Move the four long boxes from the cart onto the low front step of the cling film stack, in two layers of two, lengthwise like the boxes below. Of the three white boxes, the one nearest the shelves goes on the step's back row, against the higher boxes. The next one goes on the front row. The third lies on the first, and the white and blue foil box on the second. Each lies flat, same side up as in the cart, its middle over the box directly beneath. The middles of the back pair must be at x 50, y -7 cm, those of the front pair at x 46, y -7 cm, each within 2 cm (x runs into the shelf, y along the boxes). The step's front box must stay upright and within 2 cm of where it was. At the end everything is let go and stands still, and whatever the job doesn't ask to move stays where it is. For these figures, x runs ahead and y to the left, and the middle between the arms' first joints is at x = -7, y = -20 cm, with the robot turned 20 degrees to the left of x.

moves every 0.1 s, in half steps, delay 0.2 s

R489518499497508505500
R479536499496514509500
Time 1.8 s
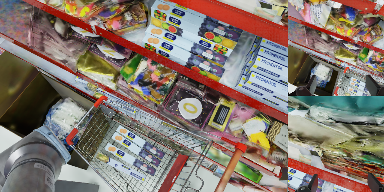C567 R592584319513553584599497486087 L405584345508587548599498488087

R454576499492530517500
R434610499488542526500
R412646496484556533500
R398672495481566540500
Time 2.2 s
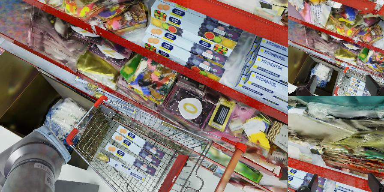C567 R590588318516555582598501480087 L405584345508587548599498488087

R387690494479574545500
R383700493477578545500
R380706490477580547500
R379708488477582547500
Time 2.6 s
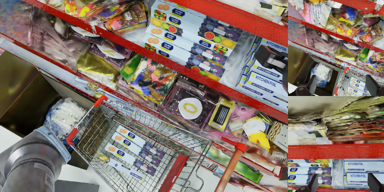C567 R578607318526564572589513456087 L405584345508587548599498488087

R379710488479578545500
R377710486480574542500
R377710486481566538500
R376708485482560536500
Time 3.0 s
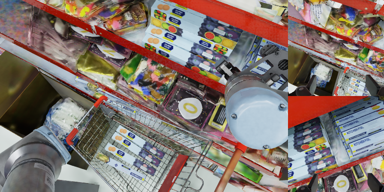C567 R563631317533576555566523428087 L405584345508587548599498488087

R376708485484556533500
R376708483485554531500
R376706483485552531500
R373706481485550531500
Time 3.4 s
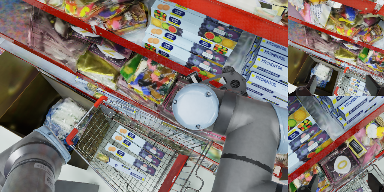C567 R547656315533585540541525412087 L405584345508587548599498488087

R373704481485550531500
R373704479485550531500
R373704479485550531500
R373704479485550531500
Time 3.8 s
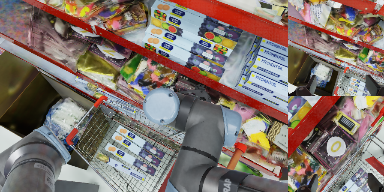C567 R532681313529591528518523404087 L405584345508587548599498488087

R373706479485550531500
R373706479485550529500
R373706479487550528500
R373706479487550528500
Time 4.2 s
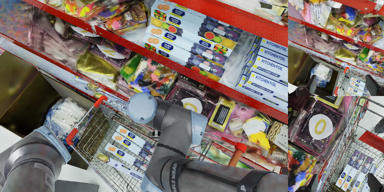C567 R517705311522596517495518402087 L405584345508587548599498488087

R375704479487550528500
R375702479487548530500
R385682480487544528500
R398664483488538524500
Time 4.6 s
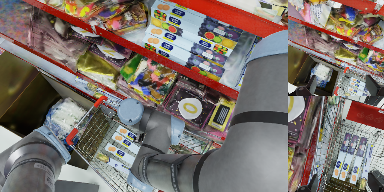C567 R501729308513599508473511404087 L405584345508587548599498488087

R422628485490530519500
R442596490493522514500
R463562493496514509500
R478536495497508505500
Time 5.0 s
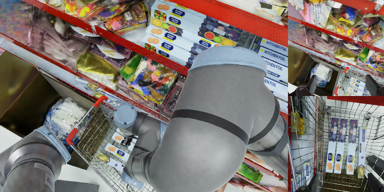C567 R489749306503600501457503410087 L405584345508587548599498488087

R489520497
R493510498
R496506499
R498504499
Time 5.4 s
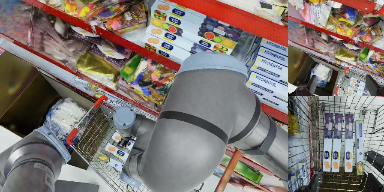C567 R486755306500600500453500412087 L405584345508587548599498488087

hold
hold
hold
hold
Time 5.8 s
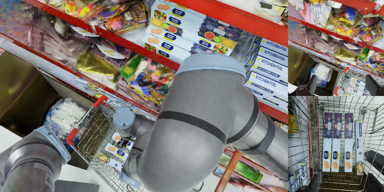C567 R485755306500600500453500412087 L405584345508587548599498488087

hold
R503518503500500500461
R508536506502502499461
R514578513502502499461
R522612519502504499490
R530652527504506499471
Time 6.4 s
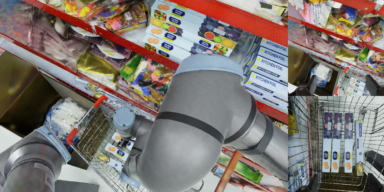C567 R485757306500600500453500412082 L405584345508587548599498488087

R535680532503506497487
R538702536503506497500
R541712537505506497500
R542718537505506497500
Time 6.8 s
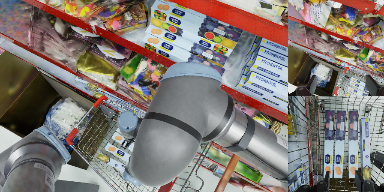C567 R488774308501600501451501413048 L405584345508587548599498488087

R544720536505506497500
R541704533504506499500
R539688531504506499500
R531650525
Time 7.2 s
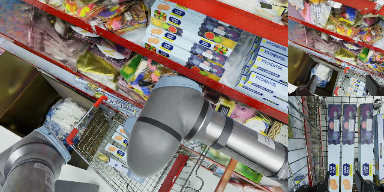C567 R492799313502600503449503414048 L405585345508587548599498488087

R526616520
R518576514
R513546509
R508524506
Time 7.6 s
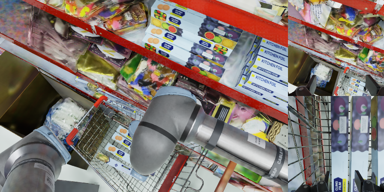C567 R496819316502600504447504415048 L405584345508587548599498488087

R505512503
R502504501
hold
R500496500
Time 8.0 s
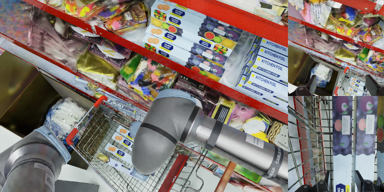C567 R497823316502600504447505415048 L405585345508587548599498488087

R498494501
R498494501
R498494501
R496494501
R496496501
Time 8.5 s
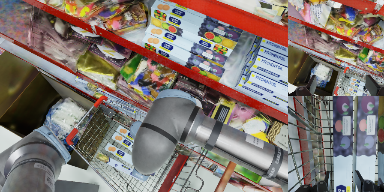C567 R498824316503600504447505415048 L405585345508587548599498488087

hold
hold
hold
hold
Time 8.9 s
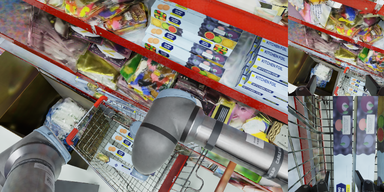C567 R497823317502600504447505415048 L405585345508587548599498488087

R499522498
R499540496
R501554498
R503564497
R503562497
R504556499
R506550498
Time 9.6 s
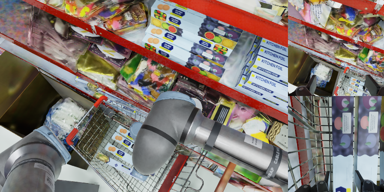C567 R497828317502600504447505415048 L405584345508587548599498488087

R506546498
R506542498
R506540498
R505528497499500498460
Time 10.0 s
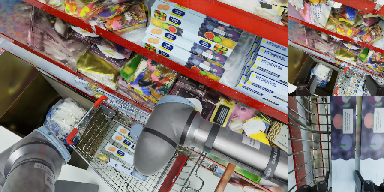C567 R497834317502600504447505415048 L405585345508587548599498488087

R504518493499500498460
R502510493499500498460
R502506493
R502480493499500498461
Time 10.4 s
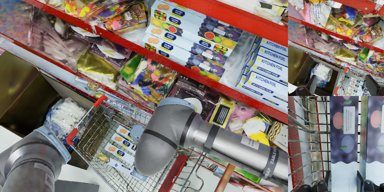C567 R497837317502600504447505415043 L405585345508587548599498488087

R504450493500500500463
R500418492500500500463
R498394492500500500463
R498374492
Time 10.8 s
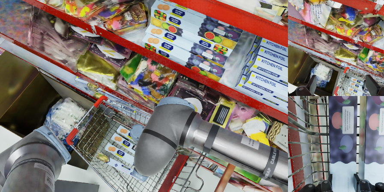C567 R497835316503600504447505415037 L405585345508587548599498488087

R499360490
R503334487502498499490
R506310484502496499490
R512288484502494499490
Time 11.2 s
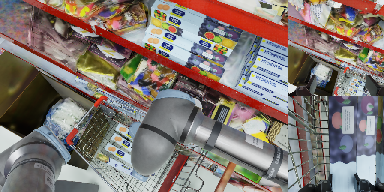C567 R497821315503600504447505415037 L405585345508587548599498488087

R517272487502492499490
R521264493502492499490
R526260495502492499490
R530260503502492499490
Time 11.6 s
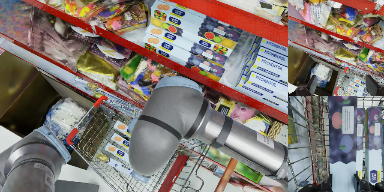C567 R498796314503600505449506414037 L405585345508587548599498488087

R533258508504492499490
R537260515506494498490
R540260521505496497490
R542262528507498496490
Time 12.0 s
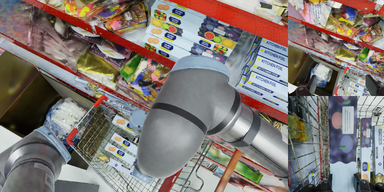C567 R501767314503600506452507413037 L405585345508587548599498488087

R546262534507500496490
R547264539507500496490
R549264545507500496490
R552266549507500496490
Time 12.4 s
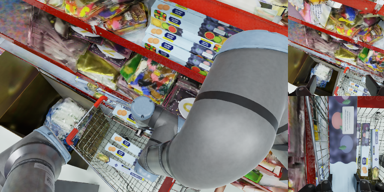C567 R505739317505600509453510412037 L405585345508587548599498488087

R553268554507500496490
R555270560507500496490
R558272565507500496490
R559274578509500496490
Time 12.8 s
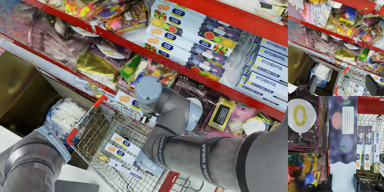C567 R510710323506599511453513413037 L405585345508587548599498488087

R561276585511500495490
R560292590513500493490
R561308594513500493490
R552344582511500493490
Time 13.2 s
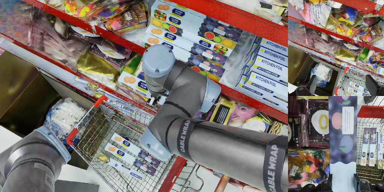C567 R517683331508599515453517413037 L405585345508587548599498488087

R545376571511500495490
R531416550507500496490
R519448532
R511472518
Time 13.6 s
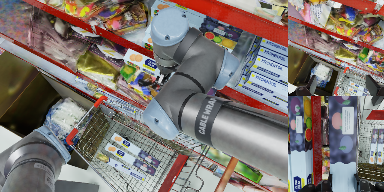C567 R523664341511597520454522414037 L405585345508587548599498488087

R505486511
R503494505
R501496504
hold
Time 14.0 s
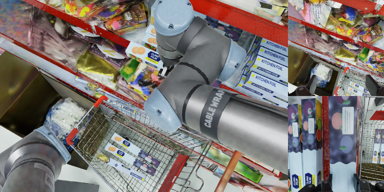C567 R525659344512597521454524414037 L405585345508587548599498488087

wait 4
R511506520505500497490
R521510540511502493490
R537516571520502489490
R550522597527502483490
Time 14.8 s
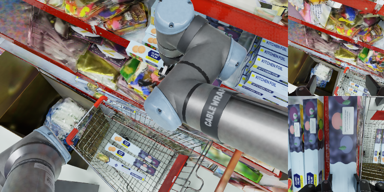C567 R526659345512597522454525415037 L405585345508587548599498488087

R558524613532502479490
R565526624535502476490
R562526620533502477490
R558526613532502479490
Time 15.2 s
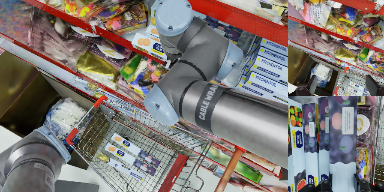C567 R531661355518593531455536418037 L405585345508587548599498488087

R548524589523502484490
R536522567516500490490
R527520549509500494490
R520520536
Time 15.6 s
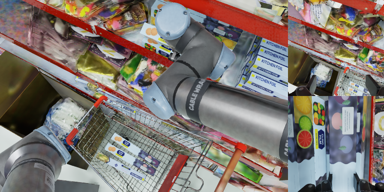C567 R538663369526587543458550424037 L405585345508587548599498488087

R515514527501500498514
R511508518500500500513
R511502520507500496513
R512496522515498494513
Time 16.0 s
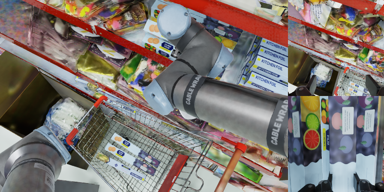C567 R540665374528585545459553425037 L405584345508587548599498488087

R512492524523498492513
R514494523526498489500
R509496518521498493500
R507498511515498494500
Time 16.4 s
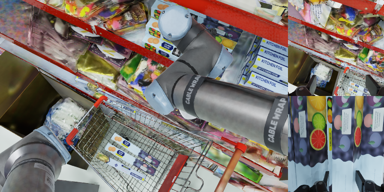C567 R542664377529582550461557428050 L405584345508587548599498488087

R503502505509500496500
hold
R500504500
R499504498
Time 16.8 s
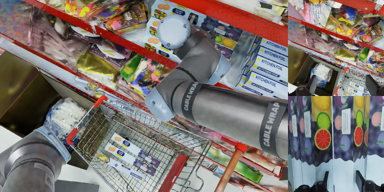C567 R543663379531577556463564433050 L405584345508587548599498488087

R499504498
R499504498
hold
hold
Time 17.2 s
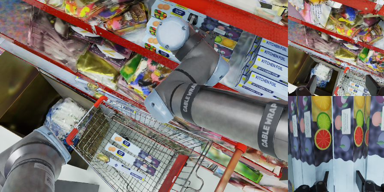C567 R543664379531576557463565433050 L405584345508587548599498488087

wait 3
R488500478499500502500
R479498458497500503500
R459496420495500503500
R441492391493500504500
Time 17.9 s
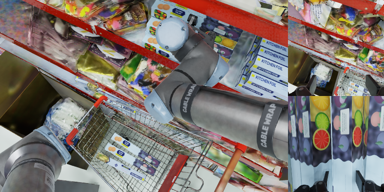C567 R542664378531577556463564433050 L405584345508587548599498488087

R429498368493500504500
R421504355491500504500
R415530340478498512500
R411554331464498520500
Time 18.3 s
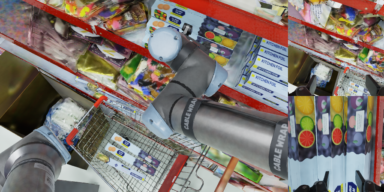C567 R536664366530579554462562431050 L405584345508587548599498488087

R408590330451498527500
R408618328443498533500
R411648341444500531500
R415670355452502529500
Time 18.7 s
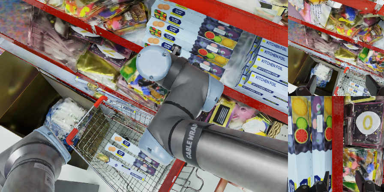C567 R526671347524587543459550424050 L405584345508587548599498488087

R423692377460504523500
R432706396468504519500
R439718415473504515500
R446726425477504514500
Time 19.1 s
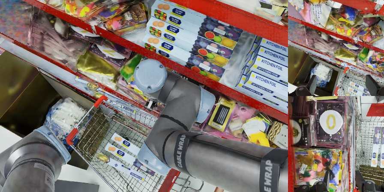C567 R515690329513596524454527416050 L405584345508587548599498488087

R450730434478504512500
R452732442480506511500
R453734446480506511500
R453736452480506511500
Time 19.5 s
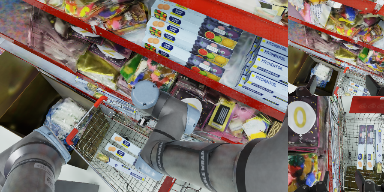C567 R508717320508599513451515414050 L405584345508587548599498488087

R455738454480506511500
R456738458482504511500
R457740462486504510500
R459740463491502506500
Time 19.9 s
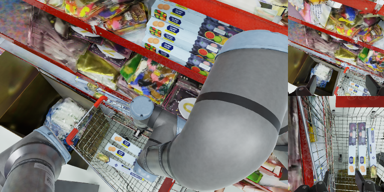C567 R502745314503600505448506415050 L405584345508587548599498488087

R460742467495502505500
R461742471
R462742473
R465742476
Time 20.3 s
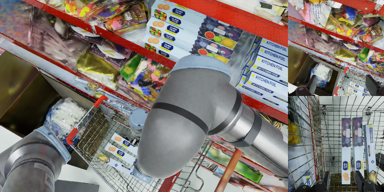C567 R497774309500600500447500415050 L405584345508587548599498488087

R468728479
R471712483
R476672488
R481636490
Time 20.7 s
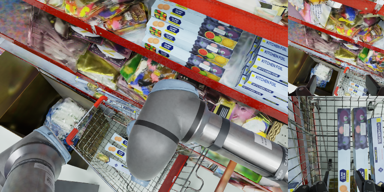C567 R493803306500600500447500415050 L405584345508587548599498488087

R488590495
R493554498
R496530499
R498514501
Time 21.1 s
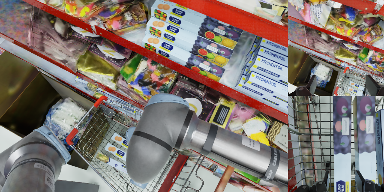C567 R491820305500600500447499415050 L405584345508587548599498488087

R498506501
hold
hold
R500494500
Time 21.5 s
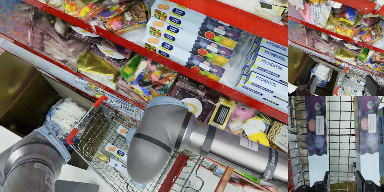C567 R490824305500600500447499415050 L405584345508587548599498488087

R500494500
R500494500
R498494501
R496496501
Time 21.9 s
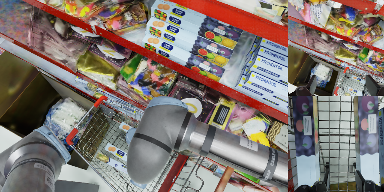C567 R491824305500600500447499415050 L405584345508587548599498488087

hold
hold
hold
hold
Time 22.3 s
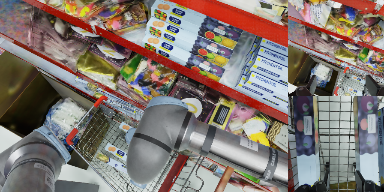C567 R490823305500600500447500415050 L405584345508587548599498488087

hold
R510506516513500493511
R520510530523500486511
R536516551541500473511
R550520566553500466511
R553520569556500463505
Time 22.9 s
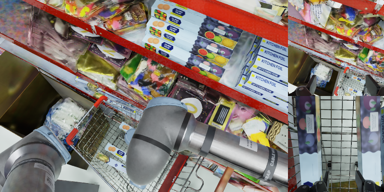C567 R490823307502600504447504415054 L405585345508587548599498488087

R551520569555500463500
R545540561541500473500
R538560552527498483500
R531568541516498490500
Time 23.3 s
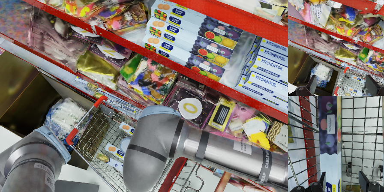C567 R496825315516595526449530419061 L405584345508587548599498488087

R527570532507500494500
R523560525
R520550520
R512534505489500505489
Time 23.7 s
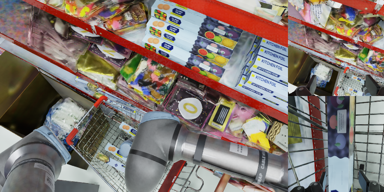C567 R499832320520592534451540422061 L405585345508587548599498488087

R504522491478500512489
R496514478466500519489
R491508471457500526490
R486502469454500529495
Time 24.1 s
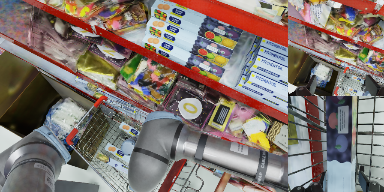C567 R500837321519593531451536421058 L405585345508587548599498488087

R482498470454500529500
R489498480466500521460
R496498491477500514460
R499498498488500509460
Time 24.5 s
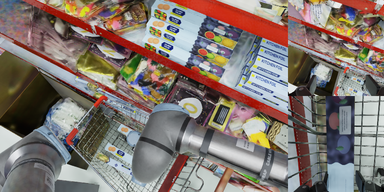C567 R498838318509599513448516416051 L405585345508587548599498488087

R502498499493500504490
R500476500497500503460
R499452498498500501462
R499420496500500500462
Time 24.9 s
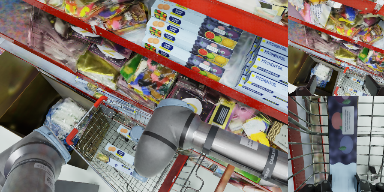C567 R498837317504600506447507415038 L405585345508587548599498488087

R498394494500500500462
R500374492
R499360488
R504332484500496500490
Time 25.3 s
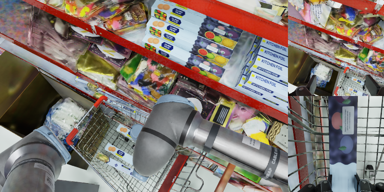C567 R498830317504600506447507415038 L405585345508587548599498488087

R508310482
R512286482500494500490
R516272483500492500490
R522264488500492500490
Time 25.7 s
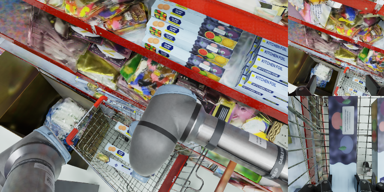C567 R498810315504600506448507415038 L405585345508587548599498488087

R525260493500492500490
R531258500500492500490
R533258506499494498490
R537258515503496497490
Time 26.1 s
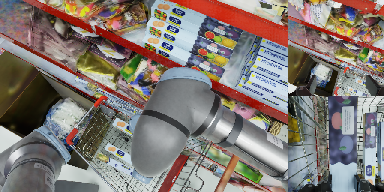C567 R499782314503600506451507413038 L405585345508587548599498488087

R540260521505498497490
R544260528505498497490
R547262531507500496490
R549262539507500496490
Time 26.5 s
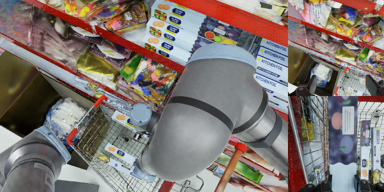C567 R502753315504600507453508412038 L405585345508587548599498488087

R552264542507500496490
R554266550507500494490
R555268554507500494490
R557270562507500494490
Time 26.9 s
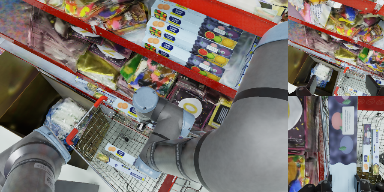C567 R507725320505599510453511413038 L405585345508587548599498488087

R561270567507500496490
R561274577509500496490
R565276584511500495490
R564292589511500493490
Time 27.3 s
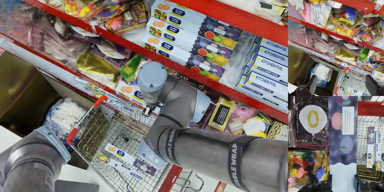C567 R513697327507599513453515413038 L405585345508587548599498488087

R563308593513500493490
R554344581511500493490
R547376570509500494490
R533418549505500497490
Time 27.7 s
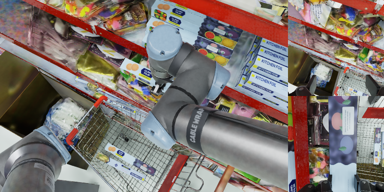C567 R520672338509598518454520414038 L405585345508587548599498488087

R523450531
R513472517
R508486508
R505494503
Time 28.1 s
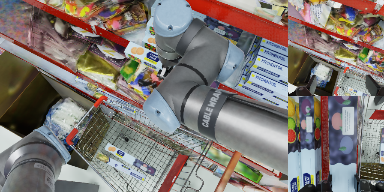C567 R524660344511597521454523414038 L405585345508587548599498488087

R502498501
hold
hold
hold
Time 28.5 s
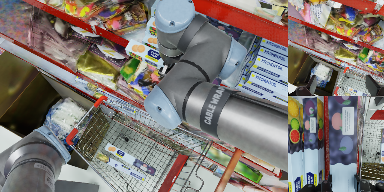C567 R525659345511597521454524414038 L405585345508587548599498488087

hold
R509508518507500496490
R520514538513500493490
R536522567524500488490
R550532590531500484490
R554534596533500483490
R553534594533500483490
R542530576524500488490
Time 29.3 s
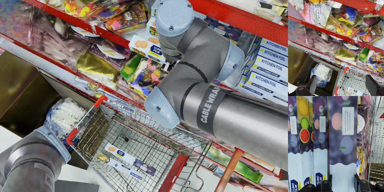C567 R529661352515595529455533417038 L405585345508587548599498488087

R533526557514500492490
R526522543509500494490
R521522532
R514514523501500498514
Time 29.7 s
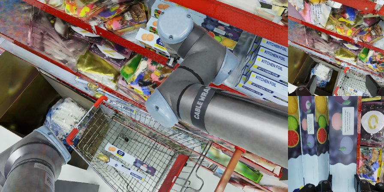C567 R534664362520590539457544421038 L405585345508587548599498488087

R511508518500500500512
R509502518503500497512
R512498522509500496512
R512494524513500493512
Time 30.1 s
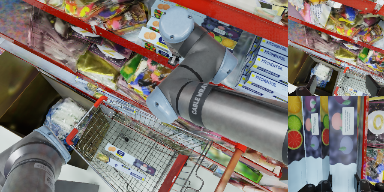C567 R536666365521589540458545422038 L405585345508587548599498488087

R513494526516502490500
R511498518512502491500
R507500513509500494500
R503502505
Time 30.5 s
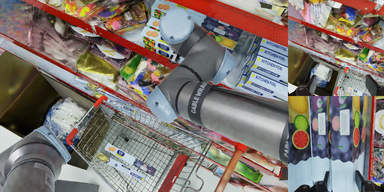C567 R537665368523587544459550424049 L405585345508587548599498488087

R502502501
hold
hold
hold
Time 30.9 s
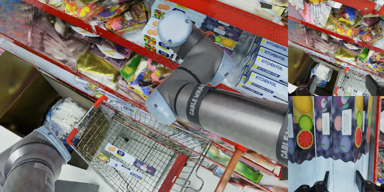C567 R538664369525585547459553426049 L405585345508587548599498488087

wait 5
R489498480498500501500
R477498460497500503500
R458500424493502504500
R444500397489502507500
R429522368482502511500
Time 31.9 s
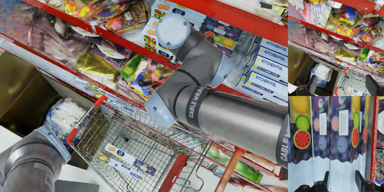C567 R537665367525585546460553425049 L405585345508587548599498488087

R420542349476500512500
R413576339471500516500
R412602335466500519500
R413628341466500519506
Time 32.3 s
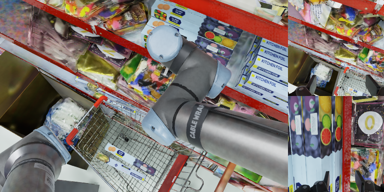C567 R529668353522589540458546422049 L405585345508587548599498488087

R413648347466500519506
R418668360469500516506
R421680372473500515506
R427692387474500513500
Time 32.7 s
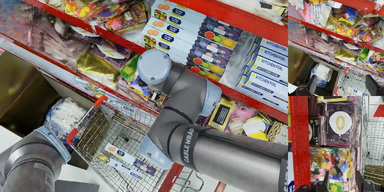C567 R518682334515595528455531416051 L405585345508587548599498488087

R432700396476500512500
R436706405478500512500
R438710413478500512500
R440714419478500512500
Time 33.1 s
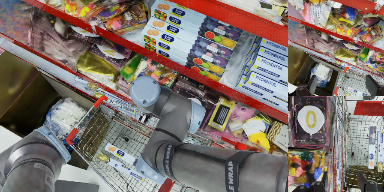C567 R509705320509598517454519414056 L405585345508587548599498488087

R441716422478500512500
R442718428480500511500
R443720432480500511500
R446722435480500511500
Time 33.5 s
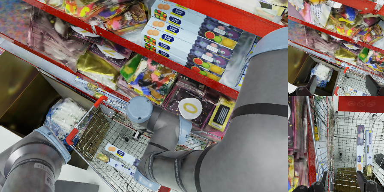C567 R502730310504600508453509412056 L405585345508587548599498488087

R447722439482500511500
R449724445486500508500
R450726449491500504500
R453728452495500503500
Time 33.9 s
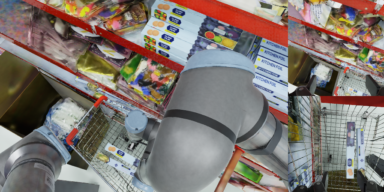C567 R495757302500600500453500412056 L405585345508587548599498488087

R454730456
R457730462
R458730465497500503500
R464716472
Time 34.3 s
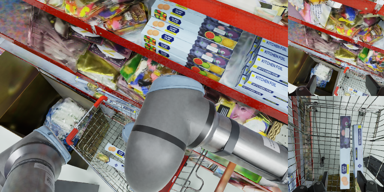C567 R489784296499600497453496412056 L405585345508587548599498488087

R467700477
R475662482
R480626487
R487584491
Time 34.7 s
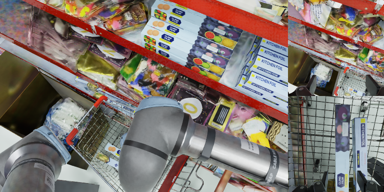C567 R484810293498600496453495412056 L405585345508587548599498488087

R493550496
R495526497
R498512499
R498506501
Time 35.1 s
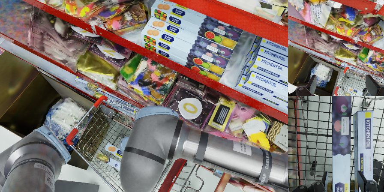C567 R483822291497600495453495412056 L405585345508587548599498488087

hold
hold
hold
hold
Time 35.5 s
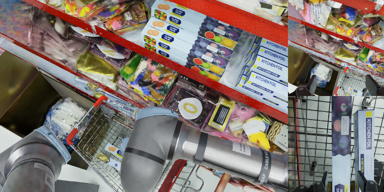C567 R482823291497600495453495412056 L405585345508587548599498488087

hold
R500518500
R500536500500502500500
R499554498
R499566498
R499568496
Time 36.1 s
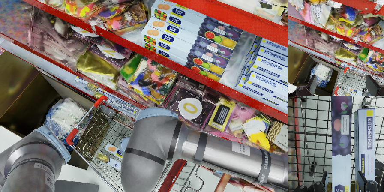C567 R482825291497600495453495412056 L405585345508587548599498488087

R499566496
R499558496
R499548496
R499532496500500500460
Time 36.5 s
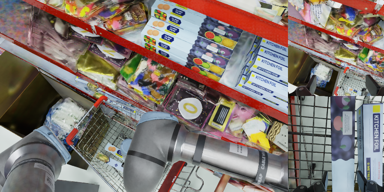C567 R482833291497600495452495412056 L405585345508587548599498488087

R499518496500500500460
R499508496500500500460
R499502498
R500476500500500500460
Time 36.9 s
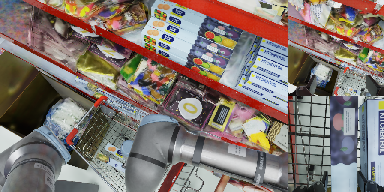C567 R482837291497600495452495412050 L405585345508587548599498488087

R500452500500500500463
R501418502500500500463
R498390507500500500463
R503370510
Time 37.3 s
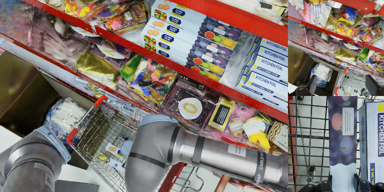C567 R483836290498600495452495412037 L405585345508587548599498488087

R507356511502500499490
R517328516506500498490
R524304521509500496490
R532284529511500495490
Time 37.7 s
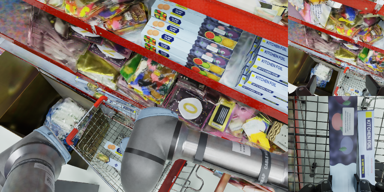C567 R483822291498600495452495412037 L405585345508587548599498488087

R540270533513498495490
R545264538513498495490
R550260541513498495490
R551260547513500495490
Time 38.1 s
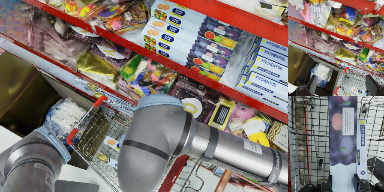C567 R486797294500600499452499412037 L405585345508587548599498488087

R554260550513500495490
R555260554511500495490
R556262558509500496490
R557264562507500496490
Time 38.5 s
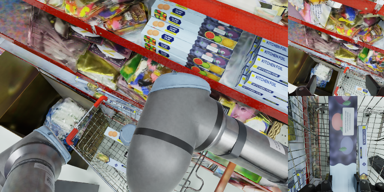C567 R492769299503600504452505412037 L405585345508587548599498488087

R558264565507500496490
R559266569507500496490
R562266571507500496490
R563268575507500496490
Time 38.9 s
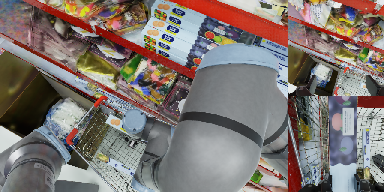C567 R498741307505600508453509412037 L405585345508587548599498488087

R563268575507500496490
R564270579507500496490
R564270579508500498490
R563270583508500498490
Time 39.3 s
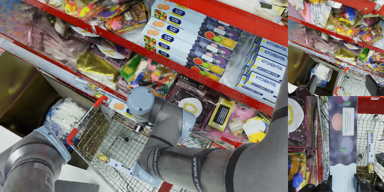C567 R505713315506599510453512413037 L405585345508587548599498488087

R564272587508500498490
R568276594507500496490
R569278600509500496490
R568292602511500495490
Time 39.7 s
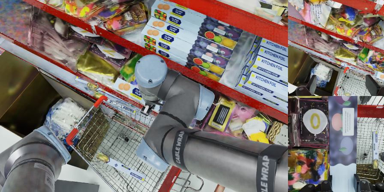C567 R513686325508599513453515413037 L405585345508587548599498488087

R566306603513500495490
R556340589513500495490
R546372575511500495490
R532414552507498496490
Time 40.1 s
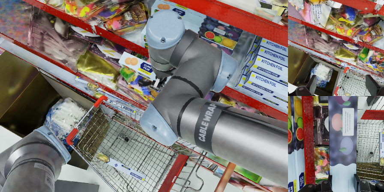C567 R520662337510598517453520414037 L405585345508587548599498488087

R521446532
R511468518
R506482509
R503490505
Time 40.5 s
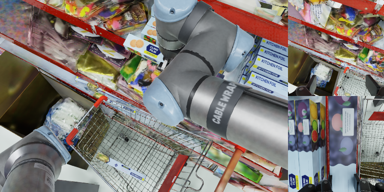C567 R525650344512597520454523414037 L405585345508587548599498488087

R503492503
R501494502
hold
hold
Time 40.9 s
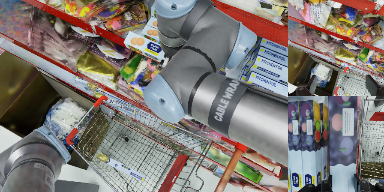C567 R525648345512597521454524414037 L405585345508587548599498488087

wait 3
R511506518507502496490
R520512536514502492490
R535518565525502483490
R550528588533502477490
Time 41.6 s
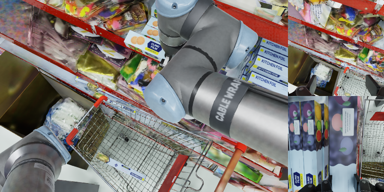C567 R525648346512597522454525415037 L405585345508587548599498488087

R560532604541500473490
R567532615544500470490
R562532606541500473490
R556530597537500474490
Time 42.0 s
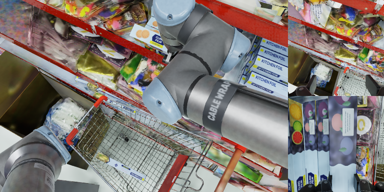C567 R530650355519592534456539419037 L405585345508587548599498488087

R544526573526500481490
R535524555517500487490
R527522541509500494490
R521522532
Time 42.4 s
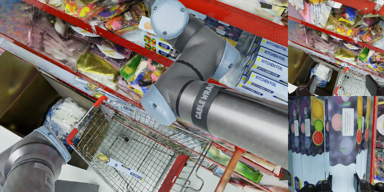C567 R537653367528583548461555426037 L405585345508587548599498488087

R516516523501500498514
R511510518501500498513
R511502518505500497513
R512496522512500497513
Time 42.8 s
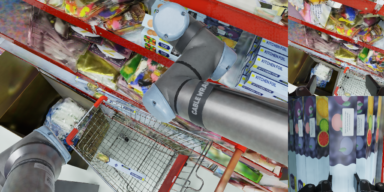C567 R539655371530581550462558428037 L405585345508587548599498488087

R515492527515500496513
R518490528519500493500
R520490528519500493500
R520490530521500493500
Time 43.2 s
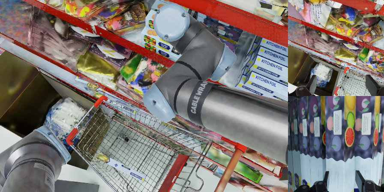C567 R540654374531579553463562431050 L405585345508587548599498488087

R514494521515500494500
R510498514509500496500
R504502507
R503504503
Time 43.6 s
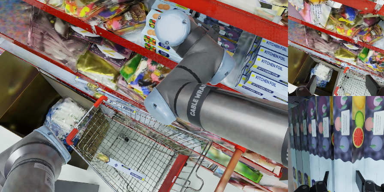C567 R543653377533573559464568436050 L405585345508587548599498488087

R500504500
R500504500
R500504500
hold
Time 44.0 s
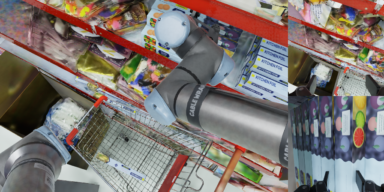C567 R543653378534572560465569437050 L405585345508587548599498488087

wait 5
R488498478
R479498458
R460496424497500503500
R446494394495500503500
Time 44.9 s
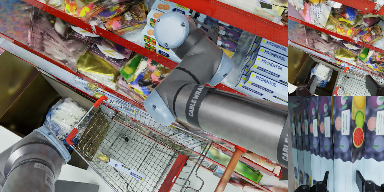C567 R543653377534572560465569437050 L405585345508587548599498488087

R434498372493500506500
R426504358491500506500
R419528345477500514500
R414550336460500523500
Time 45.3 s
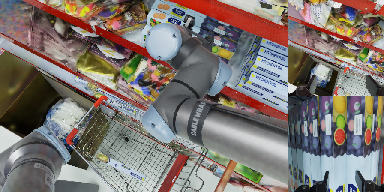C567 R537653366533574559465567435050 L405585345508587548599498488087

R411584331445500529500
R408610330435500535500
R409636340436498533507
R411656349440498532507
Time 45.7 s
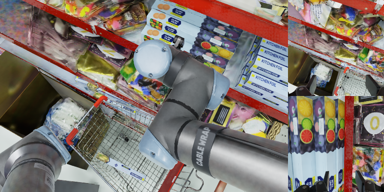C567 R526659348526584548460555427050 L405585345508587548599498488087

R416674367453498525507
R419688380462496520507
R425698395471496516500
R430706406474496513500
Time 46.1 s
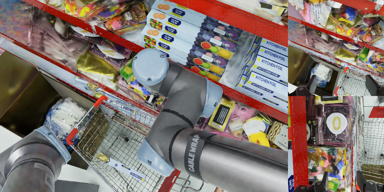C567 R516677329514596526455529416056 L405585345508587548599498488087

R433712416478496512500
R436716421478498510500
R437718425480498509500
R438720427480498509500
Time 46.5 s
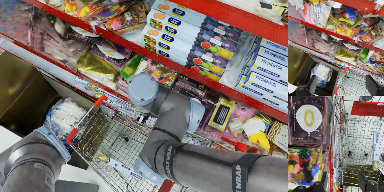C567 R506701318508599515455517412057 L405585345508587548599498488087

R434718430480496511500
R435720432480496511500
R435720432480496511500
R435720434480496511500
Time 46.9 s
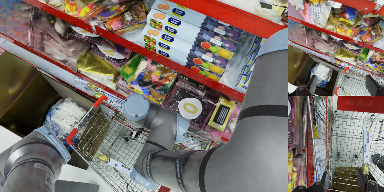C567 R499728309504600507456507411057 L405585345508587548599498488087

R436722436478498510500
R436722438478498510500
R435722440476498510500
R435724440476500512500
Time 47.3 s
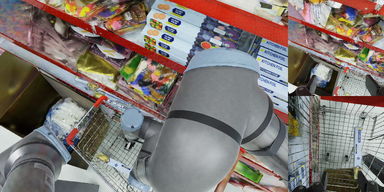C567 R491754301499600498457498410057 L405585345508587548599498488087

R435724442474500513500
R435724442474500513500
R436724444474500513500
R437724446474500513500
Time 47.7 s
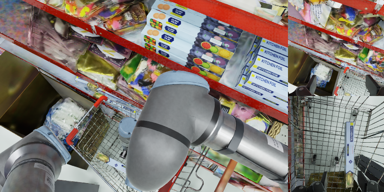C567 R483781294495599488458487410057 L405585345508587548599498488087

R442708451476500512500
R447692456478500510500
R458654465482500509500
R468622473485500506500
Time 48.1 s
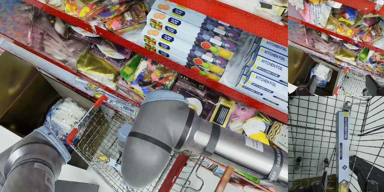C567 R475807288489597478459475412057 L405585345508587548599498488087

R479580483491500504500
R487548489494500502500
R494526493
R497512497
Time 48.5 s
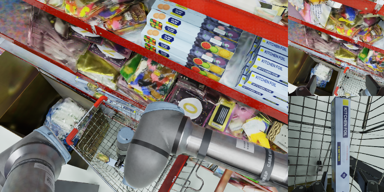C567 R471823285487595471460468414057 L405585345508587548599498488087

R498506499
hold
hold
hold
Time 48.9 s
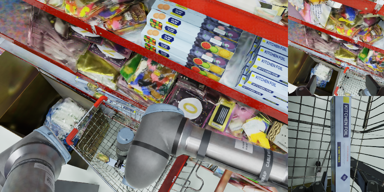C567 R470825284486595471460468414057 L405585345508587548599498488087

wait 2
R498516494
R497534490500502500500
R494552485
R493562481
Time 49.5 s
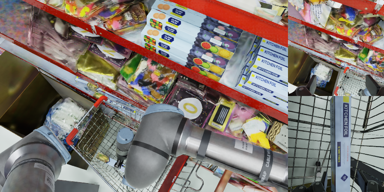C567 R470826284487595470460467414057 L405585345508587548599498488087

R491564482
R491562482
R492554484
R494546485
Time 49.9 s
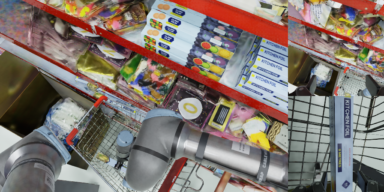C567 R469833282486595470459467415057 L405585345508587548599498488087

R504532507508500498487
R513520528513500495487
R527510555524500490487
R536504575531500486490
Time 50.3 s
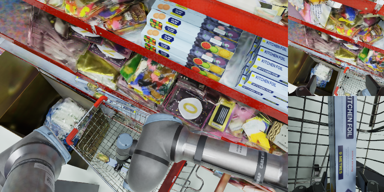C567 R469838281487595471459468415057 L405585345508587548599498488087

R544500590537500482495
R543494601541500481500
R541494593537500482500
R536494582533500485500
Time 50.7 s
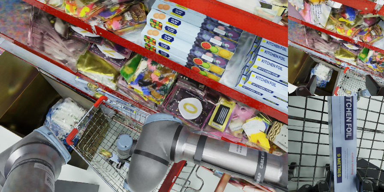C567 R473840288492598482457480412044 L405585345508587548599498488087

R523494556522500490460
R511494534515500494460
R505496517508500498460
R500496508
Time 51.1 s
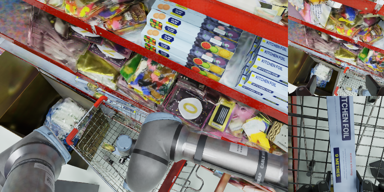C567 R477840297498600496457495410044 L405585345508587548599498488087

R497472505502500499466
R497448505502500499467
R497414505502500499467
R497388505501500502467
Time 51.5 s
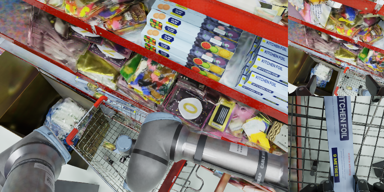C567 R478839299499600498457498410033 L405585345508587548599498488087

R502368506502500501490
R508354506
R519328511504502499490
R533306516506502498490
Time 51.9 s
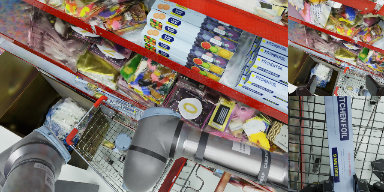C567 R478827299500600498457498410033 L405585345508587548599498488087

R543284522507504496490
R550270524509506496490
R555264529509506496490
R560260532509506496490
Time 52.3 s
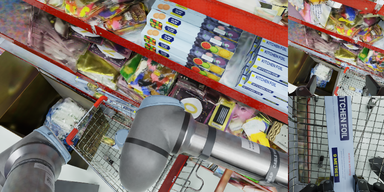C567 R481806300501600500456500410033 L405585345508587548599498488087

R563260535509506496490
R564260539510506497490
R565260543510504497490
R565260545510502497490
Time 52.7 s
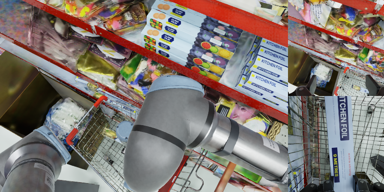C567 R488777304503600503454504411033 L405585345508587548599498488087

R566262549507502496490
R565262551507500496490
R566264555507500496490
R567264559507500496490
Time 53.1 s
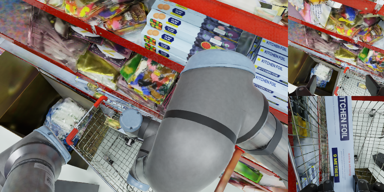C567 R495749309504600507453508412032 L405585345508587548599498488087

R567266561507500496490
R568266565508500498490
R568266565508500498490
R571266566508500498490
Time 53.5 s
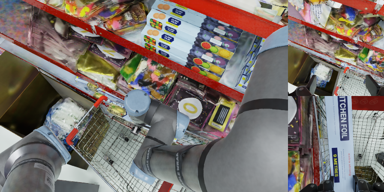C567 R502721316506599510453511413032 L405585345508587548599498488087

R572268570507500496490
R570268577507500496490
R572272585509500496490
R573274591509500496490
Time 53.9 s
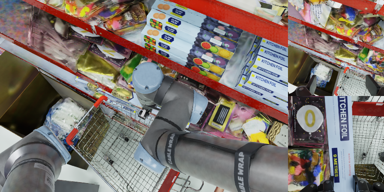C567 R510693324507599513453514413032 L405585345508587548599498488087

R570290595511500495490
R569304598513500495490
R557340586511500495490
R548372574511500495490
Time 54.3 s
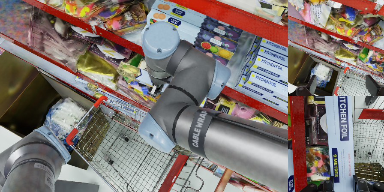C567 R518667334509598516453518413032 L405585345508587548599498488087

R534412551507500496490
R523446533
R513468519
R507482511
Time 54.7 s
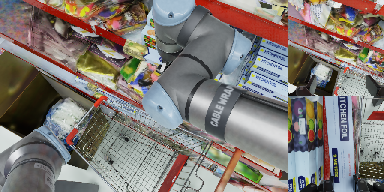C567 R524651343511597520454523414032 L405585345508587548599498488087

R503490505
R503492503
R503494503
R502496501
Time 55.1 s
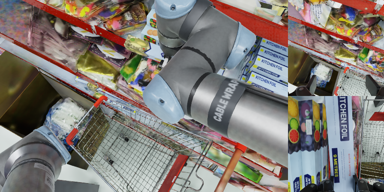C567 R525649345512597521454524414032 L405585345508587548599498488087

hold
hold
hold
hold
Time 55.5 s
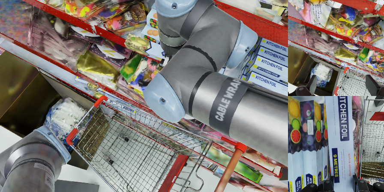C567 R525648345512597521454524415032 L405585345508587548599498488087

hold
R511512518507502496490
R522520538514504492490
R538532567526508487490
R552544588535510483490
R556546595536510480490
R556546595536510480490
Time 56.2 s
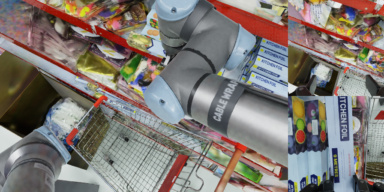C567 R527650349514595526454530417032 L405585345508587548599498488087

R547540577527508485490
R536534559518506489490
R528528542511504495490
R521524534505502497490
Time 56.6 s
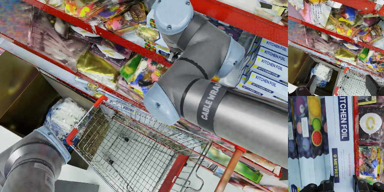C567 R534655360522589539453545424032 L405585345508587548599498488087

R515516525502500499514
R511510518500500500513
R511502520503496497513
R512494522509494494513
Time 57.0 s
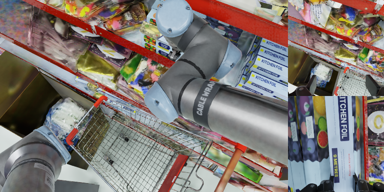C567 R536657364524588542453548426032 L405585345508587548599498488087

R513490526512490491513
R515488527513488488500
R511492520512490489500
R507496513508494492500
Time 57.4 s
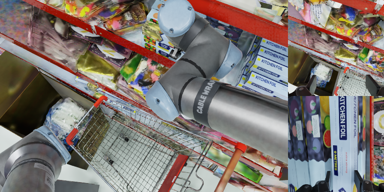C567 R538656367525586545455551426045 L405585345508587548599498488087

R502498508505496495500
hold
hold
hold
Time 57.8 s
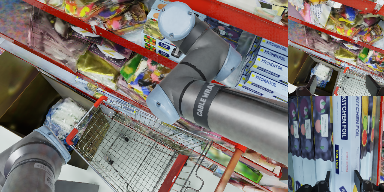C567 R539655369526583549460556427045 L405585345508587548599498488087

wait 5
R488500476497500503500
R475498453
R456486416491500504540
R440472387489500507540
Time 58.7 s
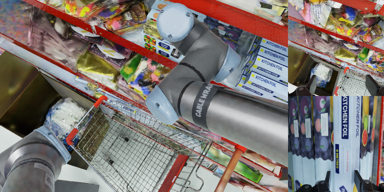C567 R538656369527583549460556427045 L405585345508587548599498488087

R430442372475500515540
R426416364462500520540
R437410384458500523531
R444408405460500523515
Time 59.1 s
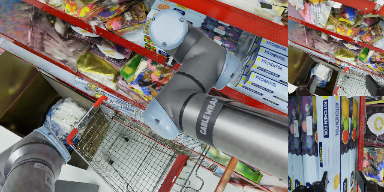C567 R532653357524586544459550424064 L405585345508587548599498488087

R463430435471500516500
R477452460482500511500
R488470478491500506500
R496482491
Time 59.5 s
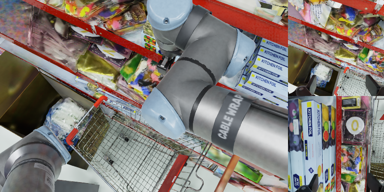C567 R525644345516594530456534417087 L405585345508587548599498488087

R499488496
R499492498
R500494500
hold
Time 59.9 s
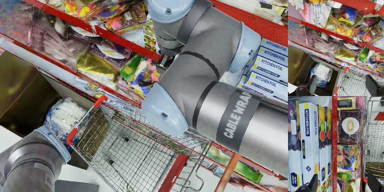C567 R524641343515595527455531416087 L405585345508587548599498488087

hold
hold
hold
hold
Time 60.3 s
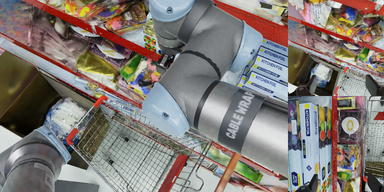C567 R524641343514595527455531416087 L405585345508587548599498488087

hold
hold
hold
hold
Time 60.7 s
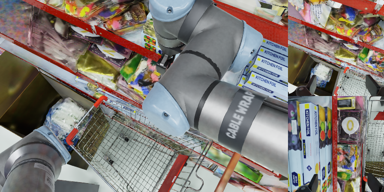C567 R524641343514595527455531416087 L405585345508587548599498488087

hold
hold
hold
hold
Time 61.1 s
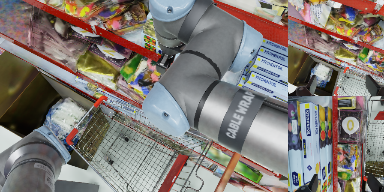C567 R524640343514595527455531416087 L405585345508587548599498488087

hold
hold
hold
hold
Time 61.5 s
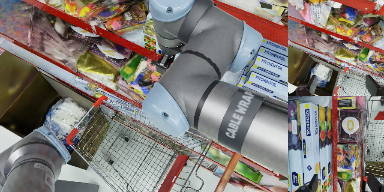C567 R524641343514595527455531416087 L405585345508587548599498488087

done
